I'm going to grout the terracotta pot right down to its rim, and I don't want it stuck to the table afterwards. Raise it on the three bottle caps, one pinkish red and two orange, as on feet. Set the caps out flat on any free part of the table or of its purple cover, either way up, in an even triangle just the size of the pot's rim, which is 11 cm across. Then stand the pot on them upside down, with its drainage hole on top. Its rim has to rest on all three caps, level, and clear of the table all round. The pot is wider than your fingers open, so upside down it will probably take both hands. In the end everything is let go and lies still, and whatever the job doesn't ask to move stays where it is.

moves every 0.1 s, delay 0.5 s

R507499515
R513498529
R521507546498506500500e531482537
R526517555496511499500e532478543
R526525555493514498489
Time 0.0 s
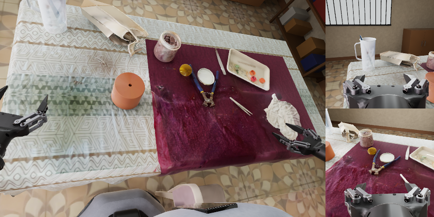C559 R654628314461558572588501547090e668597176 L457628320514527595599496487090e466635164

R527525555493516499489
R525524556494516499475e523483555
R526525557493517499481e521474560
R526529555492517498476
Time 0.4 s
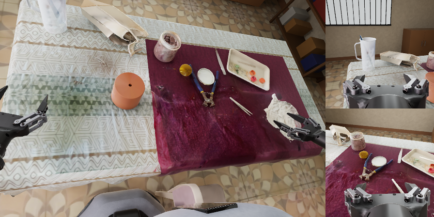C559 R662630331467560573592501540090e677594188 L457628320514527595599496487090e466635164

R527529554492517498485
R527528555493517498490
R527528555494516498500
R526532551494513498500
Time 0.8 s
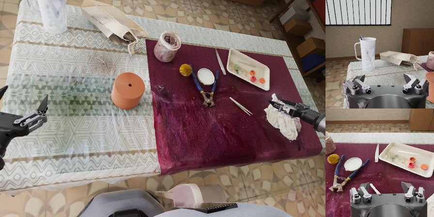C559 R673640355486567573599503516065e687587210 L457628320514527595599496487090e466635164

R526535548495511497500
R521532537497507498500
R515528527498503498500
R511517512
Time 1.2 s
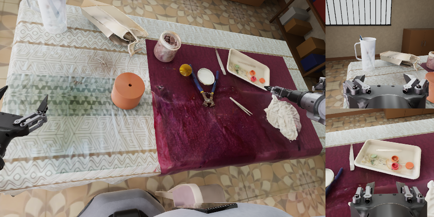C559 R682649375502573568600503495051e690578235 L457628320514527595599496487090e466635164

R506506503
R503500500
hold
hold
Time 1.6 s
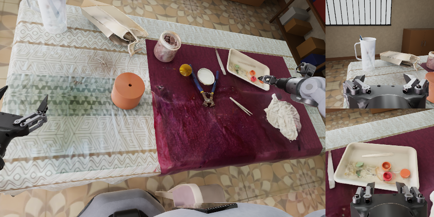C559 R690663394511577563598501482050e685570261 L457628320514527595599496487090e466635164

R503512510
R504524520
R505528520
R508525516
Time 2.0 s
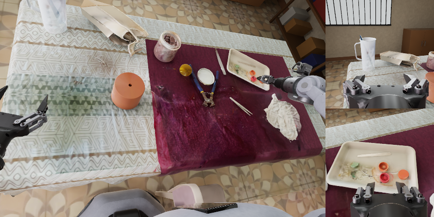C559 R691664395512577563598500482050e683570267 L457628320514527595599496487090e466635164

R507519511500500500494
R505515508500500500494
R504508504500500500469
R500503502500500500472
R500500501501500500481
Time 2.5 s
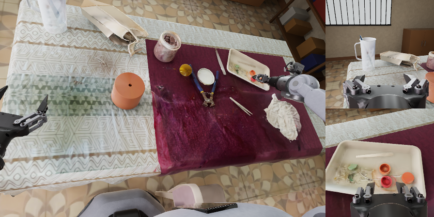C559 R692673402511577563598500482050e679572275 L457628320514527595599496487090e466635164

R499500500500500500491
R499500499500500500491
R499500500500500500491
hold
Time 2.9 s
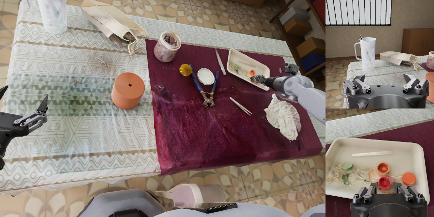C559 R693677404511577563598500482028e676574279 L457628320514527595599496487090e466635164

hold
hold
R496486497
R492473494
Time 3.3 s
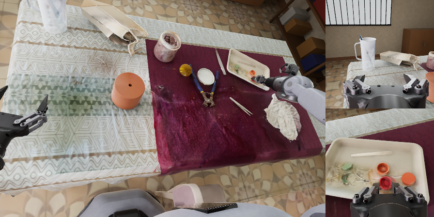C559 R693677404511577563598500482028e677573278 L457628320514527595599496487090e466635164

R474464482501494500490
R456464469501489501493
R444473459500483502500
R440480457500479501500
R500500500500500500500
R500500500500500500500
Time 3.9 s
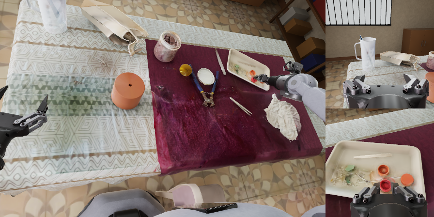C559 R690669400511576564599499485020e680571271 L457628320514527595599496487090e466635164

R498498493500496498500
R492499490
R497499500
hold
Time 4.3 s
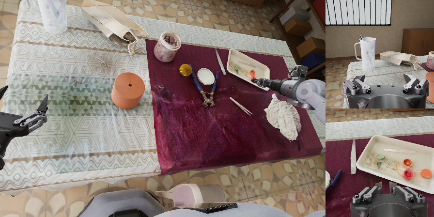C559 R674661389499577564600500502018e686570257 L457628320514527595599496487090e466635164

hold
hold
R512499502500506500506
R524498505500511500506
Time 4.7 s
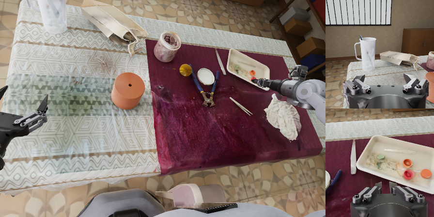C559 R674661388498577564600499504018e686570257 L457628320514527595599496487090e466635164

R531500509500517500530
R533503510500522500527
R526509512500518500519
R520513514500512500505
R513509508500506499500
R507503502
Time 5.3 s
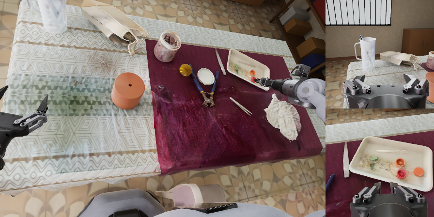C559 R682661390507577564599500488031e686570259 L457628320514527595599496487090e466635164

R503500500
R503500500
R503500500
hold
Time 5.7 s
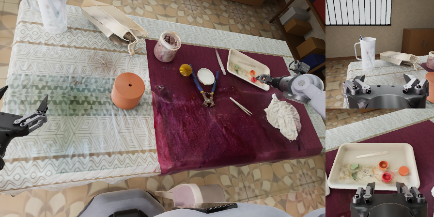C559 R689664394519577561596500470049e683569265 L457628320514527595599496487090e466635164

hold
hold
R503512510
R506523519
R506528518
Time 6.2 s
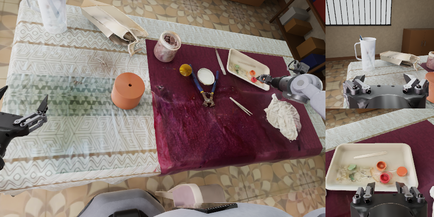C559 R690664394519577561595500470049e682570267 L457628320514527595599496487090e466635164

R509526514
R507520510500501500495
R505516507500501500495
R502509503499500500470
R499503502500500500472
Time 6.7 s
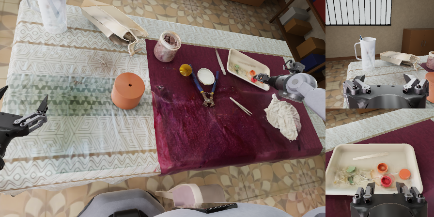C559 R691670399519576562595500470049e680571272 L457628320514527595599496487090e466635164

R498500500500500501481
R498501500500500501491
R498501500500500501491
R498501500500500500491
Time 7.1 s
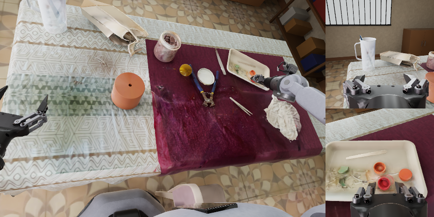C559 R694677403520576561595500469038e676573278 L457628320514527595599496487090e466635164

R498501500
hold
hold
hold
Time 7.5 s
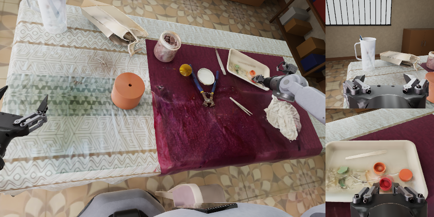C559 R693677403520576561595500469028e677573277 L457628320514527595599496487090e466635164

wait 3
R496487496
R492473493
R475463483501493501490
R458462472501487501490
R448471462500481501490
R441478460500477501490
R442485457500474501490
R441488457501472501490
R443493456501472501490
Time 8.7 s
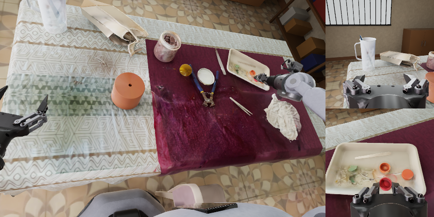C559 R685666395515577562597499477028e682571267 L457628320514527595599496487090e466635164

R443496456500471501490
R444498456500472501490
R446499457501473501490
R445503457501474501490
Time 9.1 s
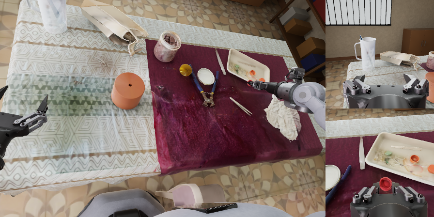C559 R661660379491577563599499514028e688572250 L457628320514527595599496487090e466635164

R445506457500476500490
R446512457500481500490
R447517457500486500490
R457523463499493500490
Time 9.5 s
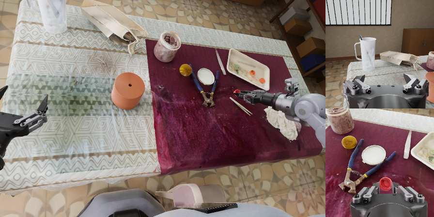C559 R638660361466577554585500553028e690576239 L457628320514527595599496487090e466635164

R464524470
R478523481
R487522488
R497513496
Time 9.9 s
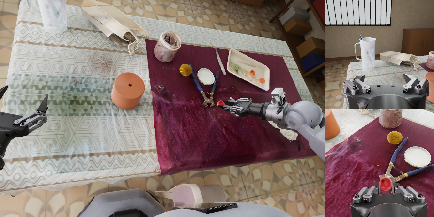C559 R616664345452576543567500574028e690576238 L457628320514527595599496487090e466635164

R501506498
R502500502
R502500502
R502500502
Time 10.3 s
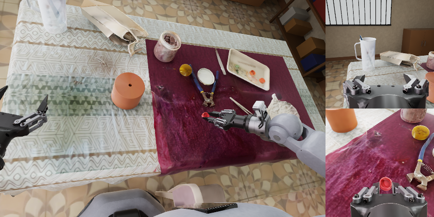C559 R605673337451576542565500576028e690575240 L457628320514527595599496487090e466635164

R502500502
R502500501
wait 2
R500504500
R500509499
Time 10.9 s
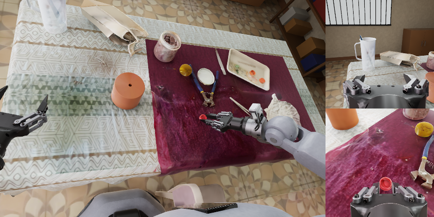C559 R605674336451577541565501576028e690575242 L457628320514527595599496487090e466635164

R499511497
R499510497
R499506499
R500503499
R500500499500500500520
R500500499500500500520
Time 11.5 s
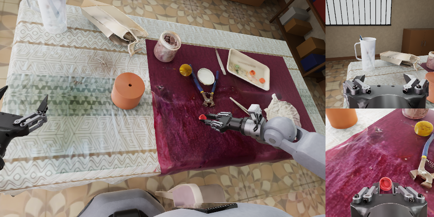C559 R605677336451577542565500576028e690575243 L457628320514527595599496487090e466635164

R500500499500499500516
R499500499500499500505
hold
hold
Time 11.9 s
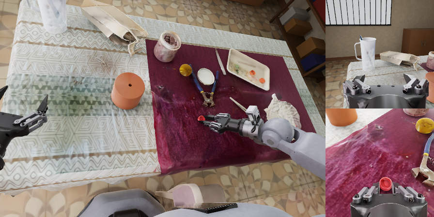C559 R605678336451577542565500576031e690574244 L457628320514527595599496487090e466635164

hold
R510483500
R520466500
R537460518502509501500
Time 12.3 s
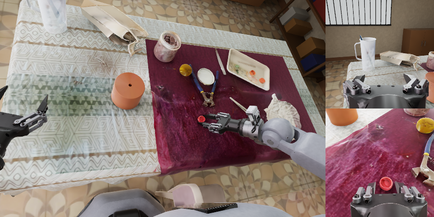C559 R605678336451577542565500576047e690575241 L457628320514527595599496487090e466635164

R548464532503516501500
R556475540503521501500
R557481545503523501500
R558488546502525500500
R558490548502527500500
R556493547502527500500
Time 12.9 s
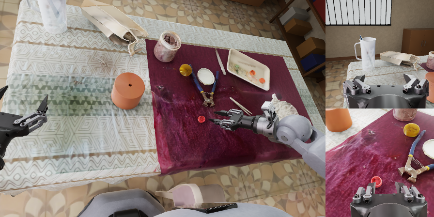C559 R618666340455576547572500569047e691578231 L457628320514527595599496487090e466635164

R556496546502527500500
R555497547502527500500
R556499547502527500500
R555501548501524500500
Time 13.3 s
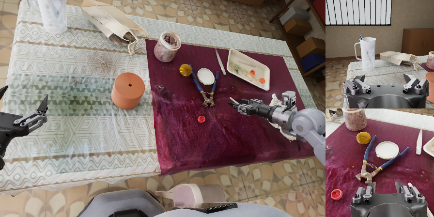C559 R642659358475574562592499538047e690579231 L457628320514527595599496487090e466635164

R556504548501523499500
R555507549501519499500
R550513548501515499500
R540517539500509499500e481504542
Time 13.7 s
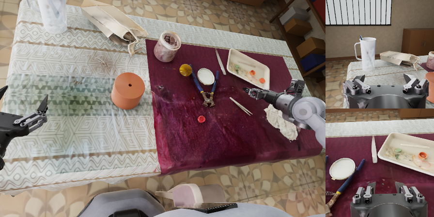C559 R664658377501572570600500499047e689574244 L457628320514527595599496487090e466635164

R526519531500503499500e483509534
R515512516
R507503505
R502500500
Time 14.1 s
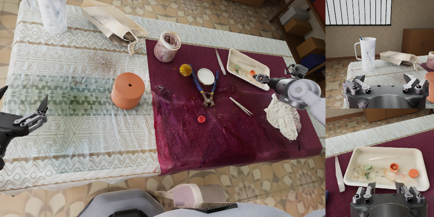C559 R685661397519571568596501472047e684569263 L457628320514527595599496487090e466635164

hold
hold
R503511510
R506522520
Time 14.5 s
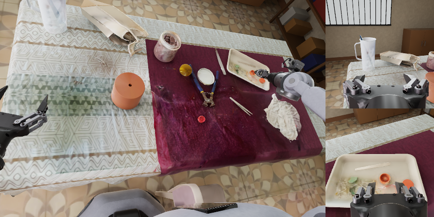C559 R691665404521570568595500470047e679570274 L457628320514527595599496487090e466635164

R508525520
R510522516
R508516512
R505512509
R504506505500501500471
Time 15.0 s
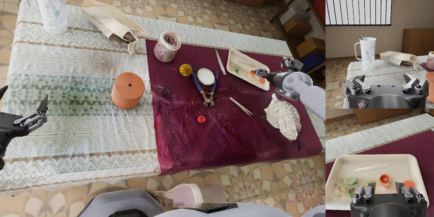C559 R691669409520571568595501470047e677572277 L457628320514527595599496487090e466635164

R501502502500500500471
R499500500499500500479
R499500499499500500488
R499500500500500500488
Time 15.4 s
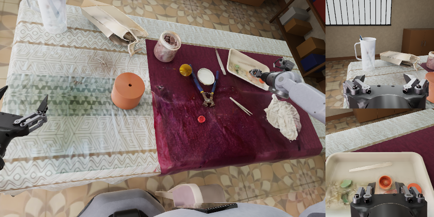C559 R694677413521571568595500470047e672576285 L457628320514527595599496487090e466635164

R499501500500500500488
hold
hold
hold
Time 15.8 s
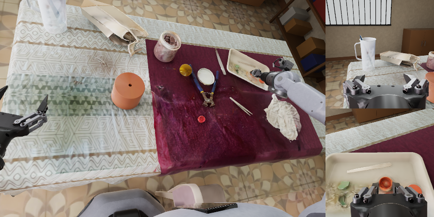C559 R694677414521571567595500469031e671577286 L457628320514527595599496487090e466635164

R497488495
R494475491
R481465477501495500490
R468465462501490500490
R458475450500484501490
R453480448500480501490
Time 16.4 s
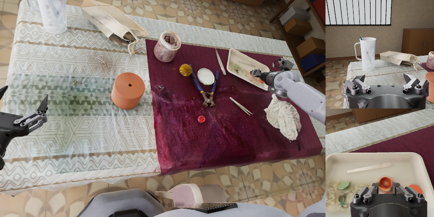C559 R694676413522571567595500469031e673575283 L457628320514527595599496487090e466635164

R453487445500477502490
R453489446500475502490
R455492445500475501490
R455493445501475501490
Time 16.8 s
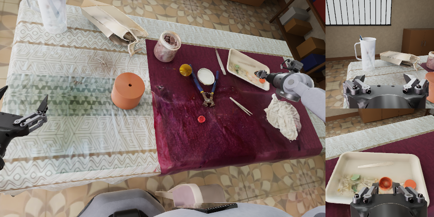C559 R684663400514571569598499481031e682571267 L457628320514527595599496487090e466635164

R455495446501474502490
R456496446501474501490
R458499446501476500490
R458502445500476501490
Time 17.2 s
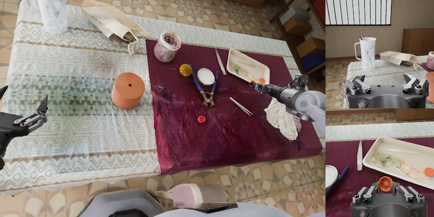C559 R666660377489572569599499516031e689575243 L457628320514527595599496487090e466635164

R458505445500478501490
R460507446500480500490
R458513445500485501490e496497475
R460516447500490501490
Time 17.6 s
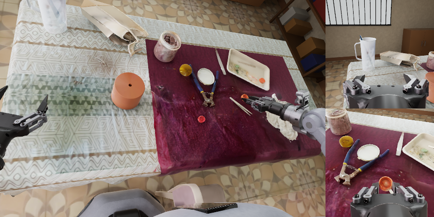C559 R648659354464571561586499551031e690581224 L457628320514527595599496487090e466635164

R467521454500495500490
R472521464
R481522476
R489521486
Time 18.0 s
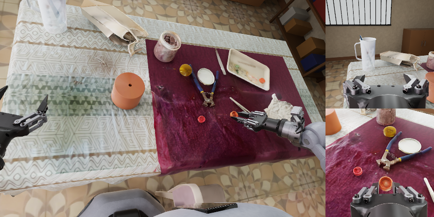C559 R631663333448571548568500573031e689583213 L457628320514527595599496487090e466635164

R496513494
R500505497
hold
hold
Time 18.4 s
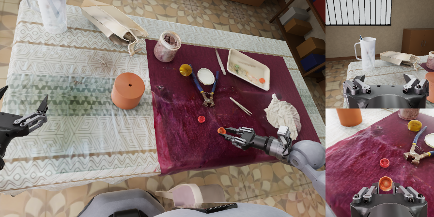C559 R620671319446570547565500576031e687582207 L457628320514527595599496487090e466635164

hold
R501504501
R502509500
R501510500
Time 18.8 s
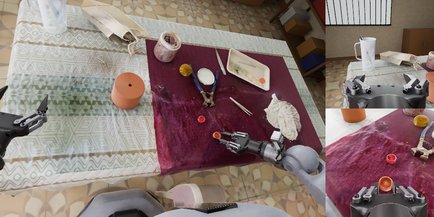C559 R619674317446571546565500576031e687581207 L457628320514527595599496487090e466635164

R501509500
R500505500
R501502500
R500500501500500500517
R500500501500500500517
R500500501500500500514
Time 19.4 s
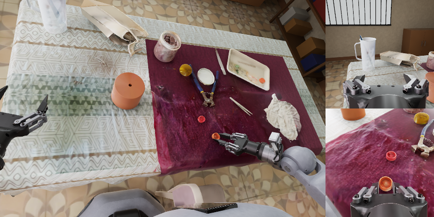C559 R619677317446571546565500576031e688581208 L457628320514527595599496487090e466635164

hold
hold
hold
hold
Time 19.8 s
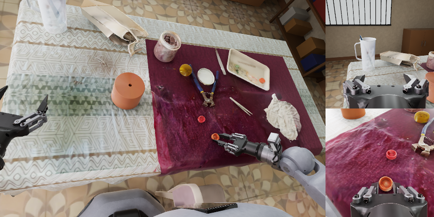C559 R619678317446571546565500576043e688581209 L457628320514527595599496487090e466635164

R509484500
R519468501
R533463520501510500500
R541467536500521500500
R541475543500526499500
R538482544500527499500
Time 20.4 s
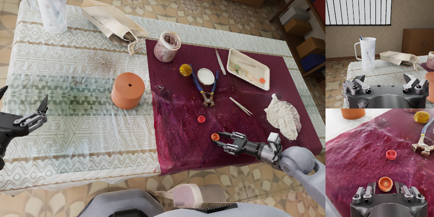C559 R620676316446571545565501576047e687582207 L457628320514527595599496487090e466635164

R532487541499527500500
R528490539499526500500e507498523
R526493537499526500500e509491529
R527495535499526500500
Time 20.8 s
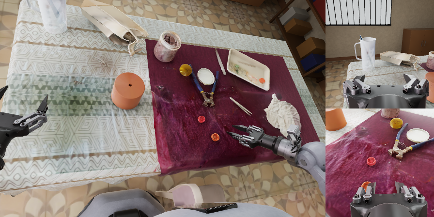C559 R636664328459572557582501557047e685584202 L457628320514527595599496487090e466635164

R527495534499527500500
R526495535499527500500
R525496536499526499495e504477557
R527497535498527499495e500471563
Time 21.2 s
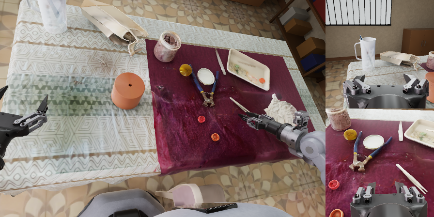C559 R650660344485573567598502520047e687586210 L457628320514527595599496487090e466635164

R529498535498527499500
R530498537499527499500
R532498539499528499500
R533499540498528499500
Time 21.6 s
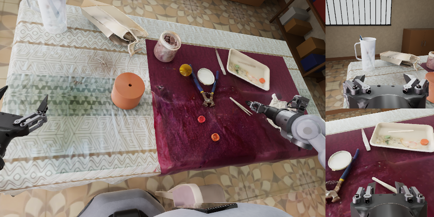C559 R662658358512574566598503479046e690581229 L457628320514527595599496487090e466635164

R537499544499528499500e467481568
R541500546499528499500e461489566
R546505546499524498500
R547509546500521499500
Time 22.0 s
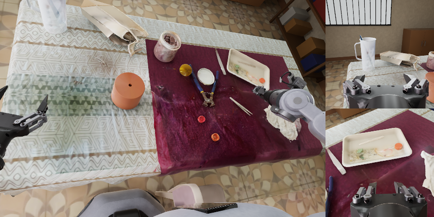C559 R673658372536576554582502442042e686571256 L457628320514527595599496487090e466635164

R541515534500512499500
R533517523501505499500e486529517
R520512508e497522504
R505506501
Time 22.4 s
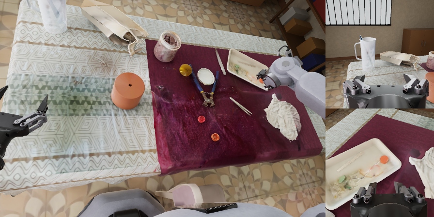C559 R687659390553577535555500416042e674567281 L457628320514527595599496487090e466635164

hold
hold
hold
R507510505
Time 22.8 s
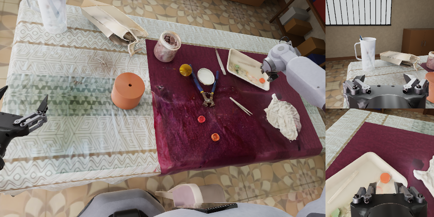C559 R700665399558576529546500411042e665573293 L457628320514527595599496487090e466635164

R515520508
R518523506
R517519505
R511515505e494519503
R509512503e497518501
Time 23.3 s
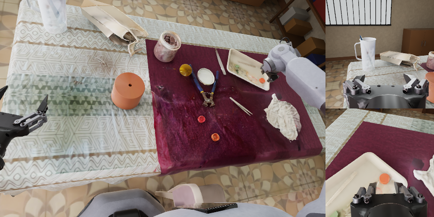C559 R700665400557577530546500411042e664575293 L457628320514527595599496487090e466635164

R505511501
R503508502
R502504501500499500476
R501502500500499500476
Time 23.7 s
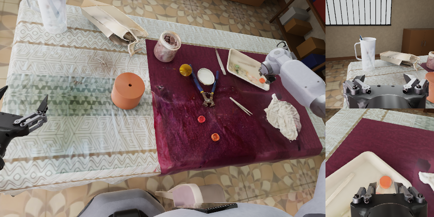C559 R706673403558576530546500411042e660581297 L457628320514527595599496487090e466635164

R501500499500500500483
R500500500500500500489
R500500500500500500489
R501500500500500500489
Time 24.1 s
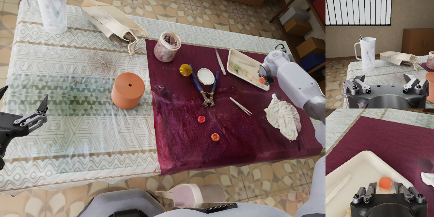C559 R708677404557576530546500411035e659585297 L457628320514527595599496487090e466635164

R496488496
R491475492
R473467480500492501490
R456468468500484501490
R448478462500476501490
R443486463500471501490
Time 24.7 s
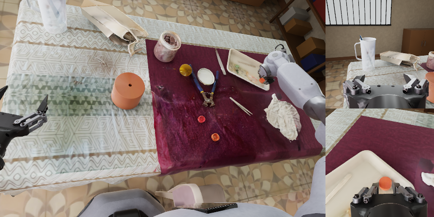C559 R708675403557577529546499411030e662583294 L457628320514527595599496487090e466635164

R448492463499469501490
R451493466499469501490
R456494467500470501490
R458496467500470501490
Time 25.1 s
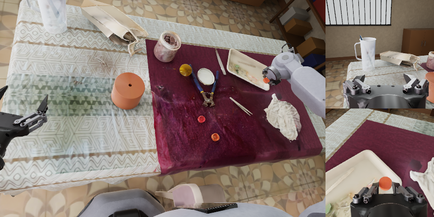C559 R695662392551576540561500421030e675575279 L457628320514527595599496487090e466635164

R461497468500471501490
R462497469500471501490
R463498470499471501490
R465498470500472500490
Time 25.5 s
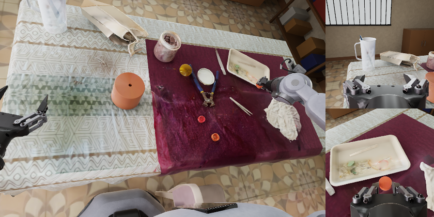C559 R677659379529576558589499455030e686573256 L457628320514527595599496487090e466635164

R466497472501472500490
R466500470500471501490
R467501470499472500490
R468501470499472500490
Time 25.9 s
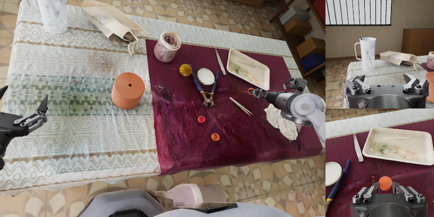C559 R663658368505577564600500492030e690575239 L457628320514527595599496487090e466635164

R465501470500471500490
R467502470500472500490
R465504467500472500490
R463504467500472500490
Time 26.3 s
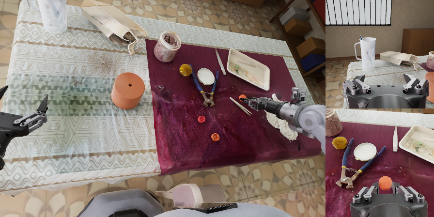C559 R646658355475577559592500539030e691577228 L457628320514527595599496487090e466635164

R458507463499472500490
R454508460500471500490
R450513456500478501490
R449517454499486500490
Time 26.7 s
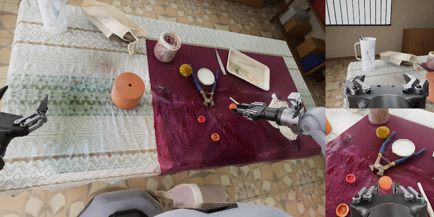C559 R631659342453577544567500574030e691577227 L457628320514527595599496487090e466635164

R455521458499493500490
R462521466
R476522476
R485521485
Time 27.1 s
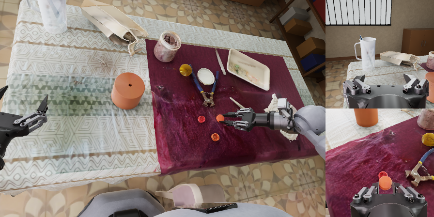C559 R615661329441577525539499592030e691576231 L457628320514527595599496487090e466635164

R494513494
R498505496
hold
hold
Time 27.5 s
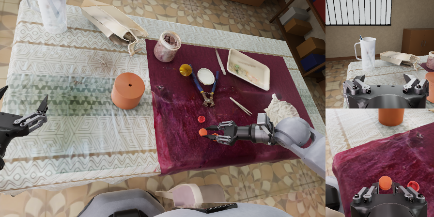C559 R598670315439577520531499595030e691575233 L457628320514527595599496487090e466635164

R500505499
R501509499
R502511499
R502510500
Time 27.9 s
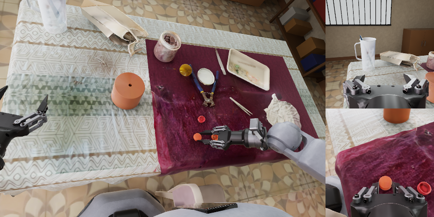C559 R596674313439577519530500595030e690575236 L457628320514527595599496487090e466635164

R501506500
R501503500
R501501501500500500517
R501501501500500500517
R500501500500500500514
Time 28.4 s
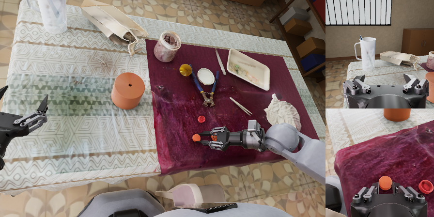C559 R596677313438576519530500595030e690575237 L457628320514527595599496487090e466635164

hold
hold
hold
hold
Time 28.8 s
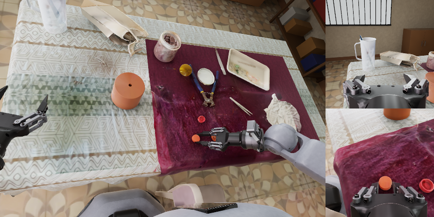C559 R597677313439576520530500595043e690575237 L457628320514527595599496487090e466635164

R503482501 L511504510500503500500
R507464502500499501500 L522507520500506500500
R488456522502495505500 L530517526500516501500e451484519
R470460536502492507500 L532526528499525502500e434472527
R458471545502489509520 L525536524497528503500
R455482547502488510520 L521531522498528502500
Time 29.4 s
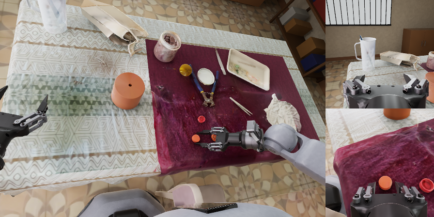C559 R597676312439577518530501595046e690575238 L459628321515527595599496486090e462634166

R454491546501487510533 L518529521498527502500
R453494545501487510523 L518528521498527502500
R452498545501488509519 L518527521498527502500
R451499544500489509508 L518527521498527502500
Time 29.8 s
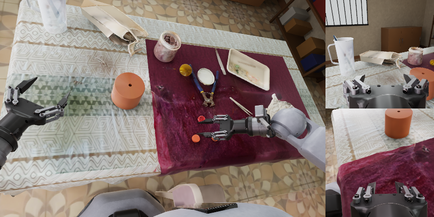C559 R589662321431571513521502598049e689575244 L471634330539527588592498460090e447629175

R450504538500491508500 L520526522499527503500
R449508534501493507500e448511550 L523525524499527502500
R458512520500496504500e459506535 L529525525499526501500
R469516510 L533526525499525502500
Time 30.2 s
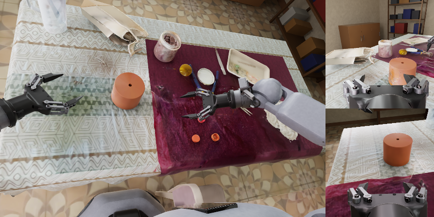C559 R566657341419558498499502600086e676577277 L483646338574530560563500423090e430623202

R485510504 L533521520499516501500e517496560
R495503500 L530515516499506500500e508493532
R502500502 L515512505
R502500502e498493502 L506505501
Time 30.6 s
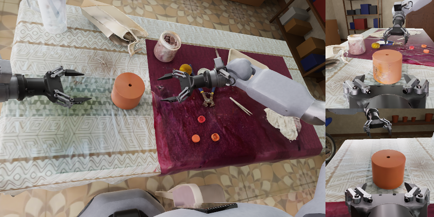C559 R545659353414549488487500599089e660581297 L494656344591533526527500404090e432626232

Re498493502
hold
hold
hold
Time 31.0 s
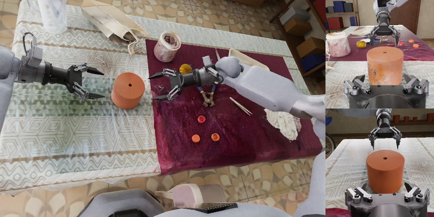C559 R541662354414550488487500599089e655581301 L506663349593534511512499401090e438627250

hold
hold
hold
hold
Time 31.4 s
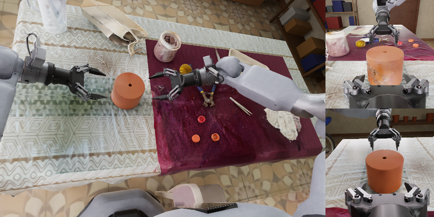C559 R542662354414550489487500599089e655580301 L506663350593534512513500401090e438627251

hold
hold
R487507498 L513506500
R474514496 L526511501
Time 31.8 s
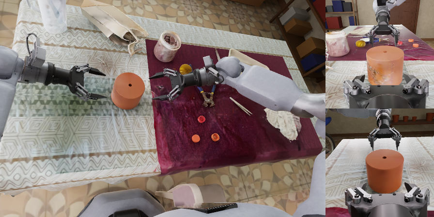C559 R542662354414550489487501599089e654581302 L505663350593534512513500401090e439628251

R473515493 L529512499
R481512496 L523509500e500498503
R488508499e488495507 L514505501e496494503
R492505498e490492506 L509504499
R496504499 L506501500
R496503499 L507500500
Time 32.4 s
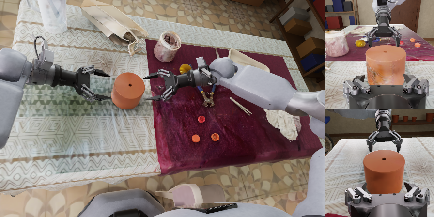C559 R534666353414550489487500599089e650581304 L513666350593534512513500401090e440628251

R495501499 L507500500
R495501498 L507500501e496494503
R496500497500500500492e494493503 L506500500501501500492e495492503
R495500496500499500492e494491504 L506500499501501500492
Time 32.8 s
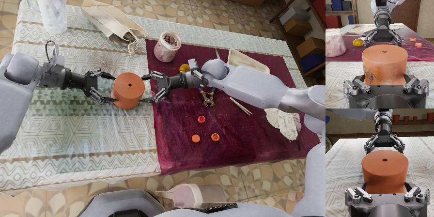C559 R530668353414550489487501599089e646581307 L517668351593534512513499401090e440628252

R498490494500499500492 L508489497500501500492
R500480494 L509479497
R514478490500501501490 L524477493501503499490
R527481486 L537481489501504498490
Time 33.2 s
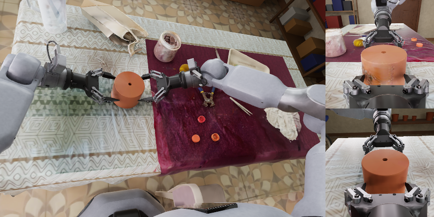C559 R530668354414550490489500599090e646580307 L517668351593535512513500401090e439627253

R536488481500502501490 L547486485501505498490
R535489479500502501495 L549489484501505499494e504502504
R535490479500503501495 L549489484501505499494e505503505
R535489480500502502495 L549489484500505499494
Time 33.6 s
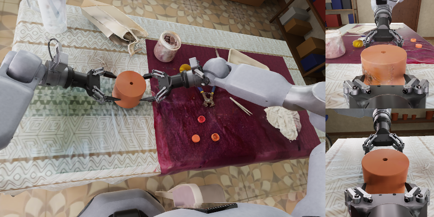C559 R533664353414551491490500599089e650576304 L520664350593536512513500401089e437625253

R535490480499502502505 L549490484500505499504
R535490480499502502500 L549490483501505498500
R534490480500502501500 L549490483501505498500
R535491480500502501500 L550491483501505499500
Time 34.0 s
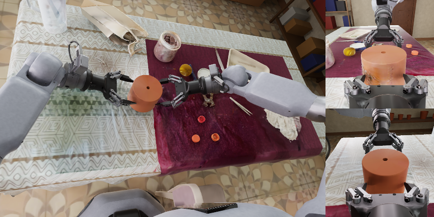C559 R550661347414551496495500600087e663572294 L536661345593536507508500400088e439626253

R534491480500502502500 L550491483500506499500
R534491480500502502500 L549491483501506498500
R534491480500502502500 L549491483501505498500e523514510
R534492480500502502500 L549491482500505499500e524514510
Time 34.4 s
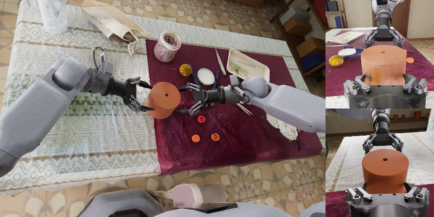C559 R567659340414551500500500600087e675570280 L553659339593535502503500400087e443629256

R533492481500502502500 L549490483500505498500
R533492482501502501500 L549491484501505498500
R533493481501502501500 L548492483501505498500
R532494481500501502500 L547492483500505498500
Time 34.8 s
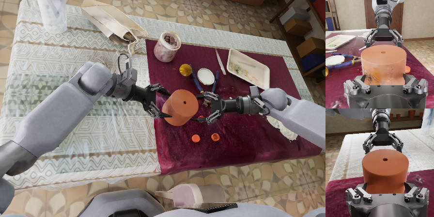C559 R585658334414551505506500600087e684571264 L570658334593536497497500400087e450632260

R526495484500501502500 L542494485500504498500
R523496486 L539495487501503498500
R514500489501500502500 L530499490501503498500
R508505492 L523503492
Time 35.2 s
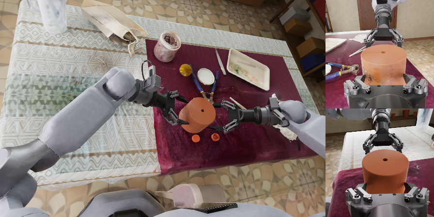C559 R601657327415551510511500599087e689574248 L587657328593536492491500400087e459636264

R499502494 L515501494
R494498495 L510497495
R492495496 L507494496
R492495496 L507494496
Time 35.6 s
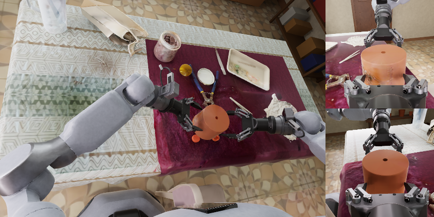C559 R614658323415551513515500599087e690576237 L599658324593536488488500401087e465638267

R492495496 L507494496
R492495496 L507494496
R492495496 L507494496
R492495496 L507494496
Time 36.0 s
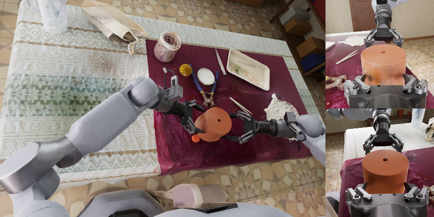C559 R616660322415551513515500599087e690576236 L601660323593536488487500401087e468639268

R492495496 L507494496
R492495496 L507494496
R492495496 L507494496
R492495496 L507494496
R492495496 L507494496
R492498494 L507496494
R492501492 L507499493500501499500
R491503492 L507501492
R491503492 L507501492
R491502493500498502500 L507500493
R491501495500498502500 L507499495
R492500497 L506498497501500499500
R494499498 L505498498
R496500498 L503499498e498497503
R497501498500500501500 L502500498500500500500e497496503
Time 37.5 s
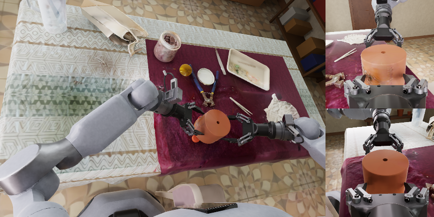C559 R616663320415551513515500599087e690576237 L601663322592536487487499401087e467639267

R498500499500500501514 L501501498500501500514
R499500499 L500500499
hold
hold
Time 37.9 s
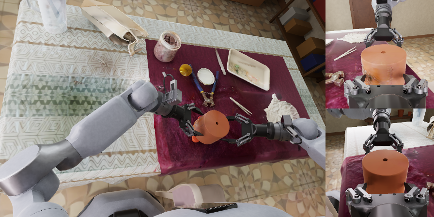C559 R616664321415550513515500599087e690576238 L601664322592537488487500401087e467640267

hold
hold
R502501499 L498500500
R503500499 L496500500
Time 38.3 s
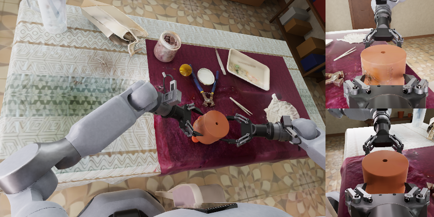C559 R615664321414549513515499599089e690576239 L601664322592536488487500401089e467639267

R507500499 L492501501
R510500499 L490500502
R517497499 L484496503
R521493498 L479492503
R527483500 L473483504
R529475500 L471476504
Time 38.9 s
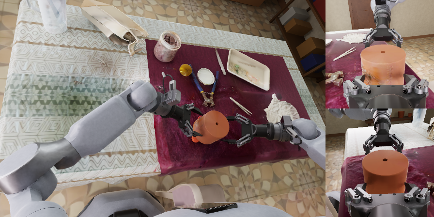C559 R617664320414549512514500599089e690576238 L600665321592536487486500401089e465638267

R525474502 L475474505
R519477502 L481477504
R510487502 L491486501
R503495502 L496494501
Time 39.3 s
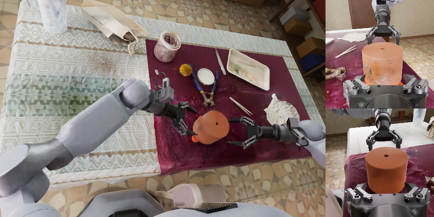C559 R623663318414549512514501599089e690576235 L593663322592536487486499401089e462637266

hold
hold
hold
hold
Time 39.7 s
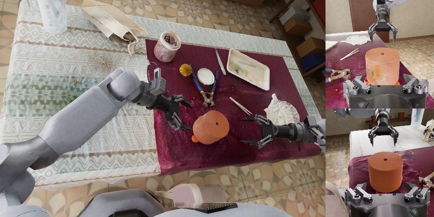C559 R632653318414549513515500599089e691578228 L584654324592536487486500401089e455633265

hold
hold
hold
hold
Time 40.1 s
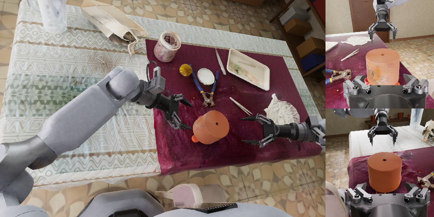C559 R632653318414549513515500599089e691578228 L584654324592536487486500401089e455633265

hold
hold
hold
hold
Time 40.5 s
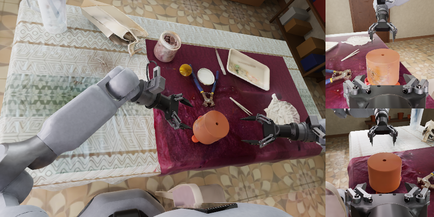C559 R632653318414549513515500599089e691579228 L584654324592536487486500401089e455633265

hold
hold
hold
hold
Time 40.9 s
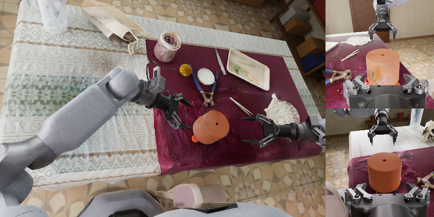C559 R632653318414549513515500599089e691579228 L584654324592536487486500401089e455633265

done
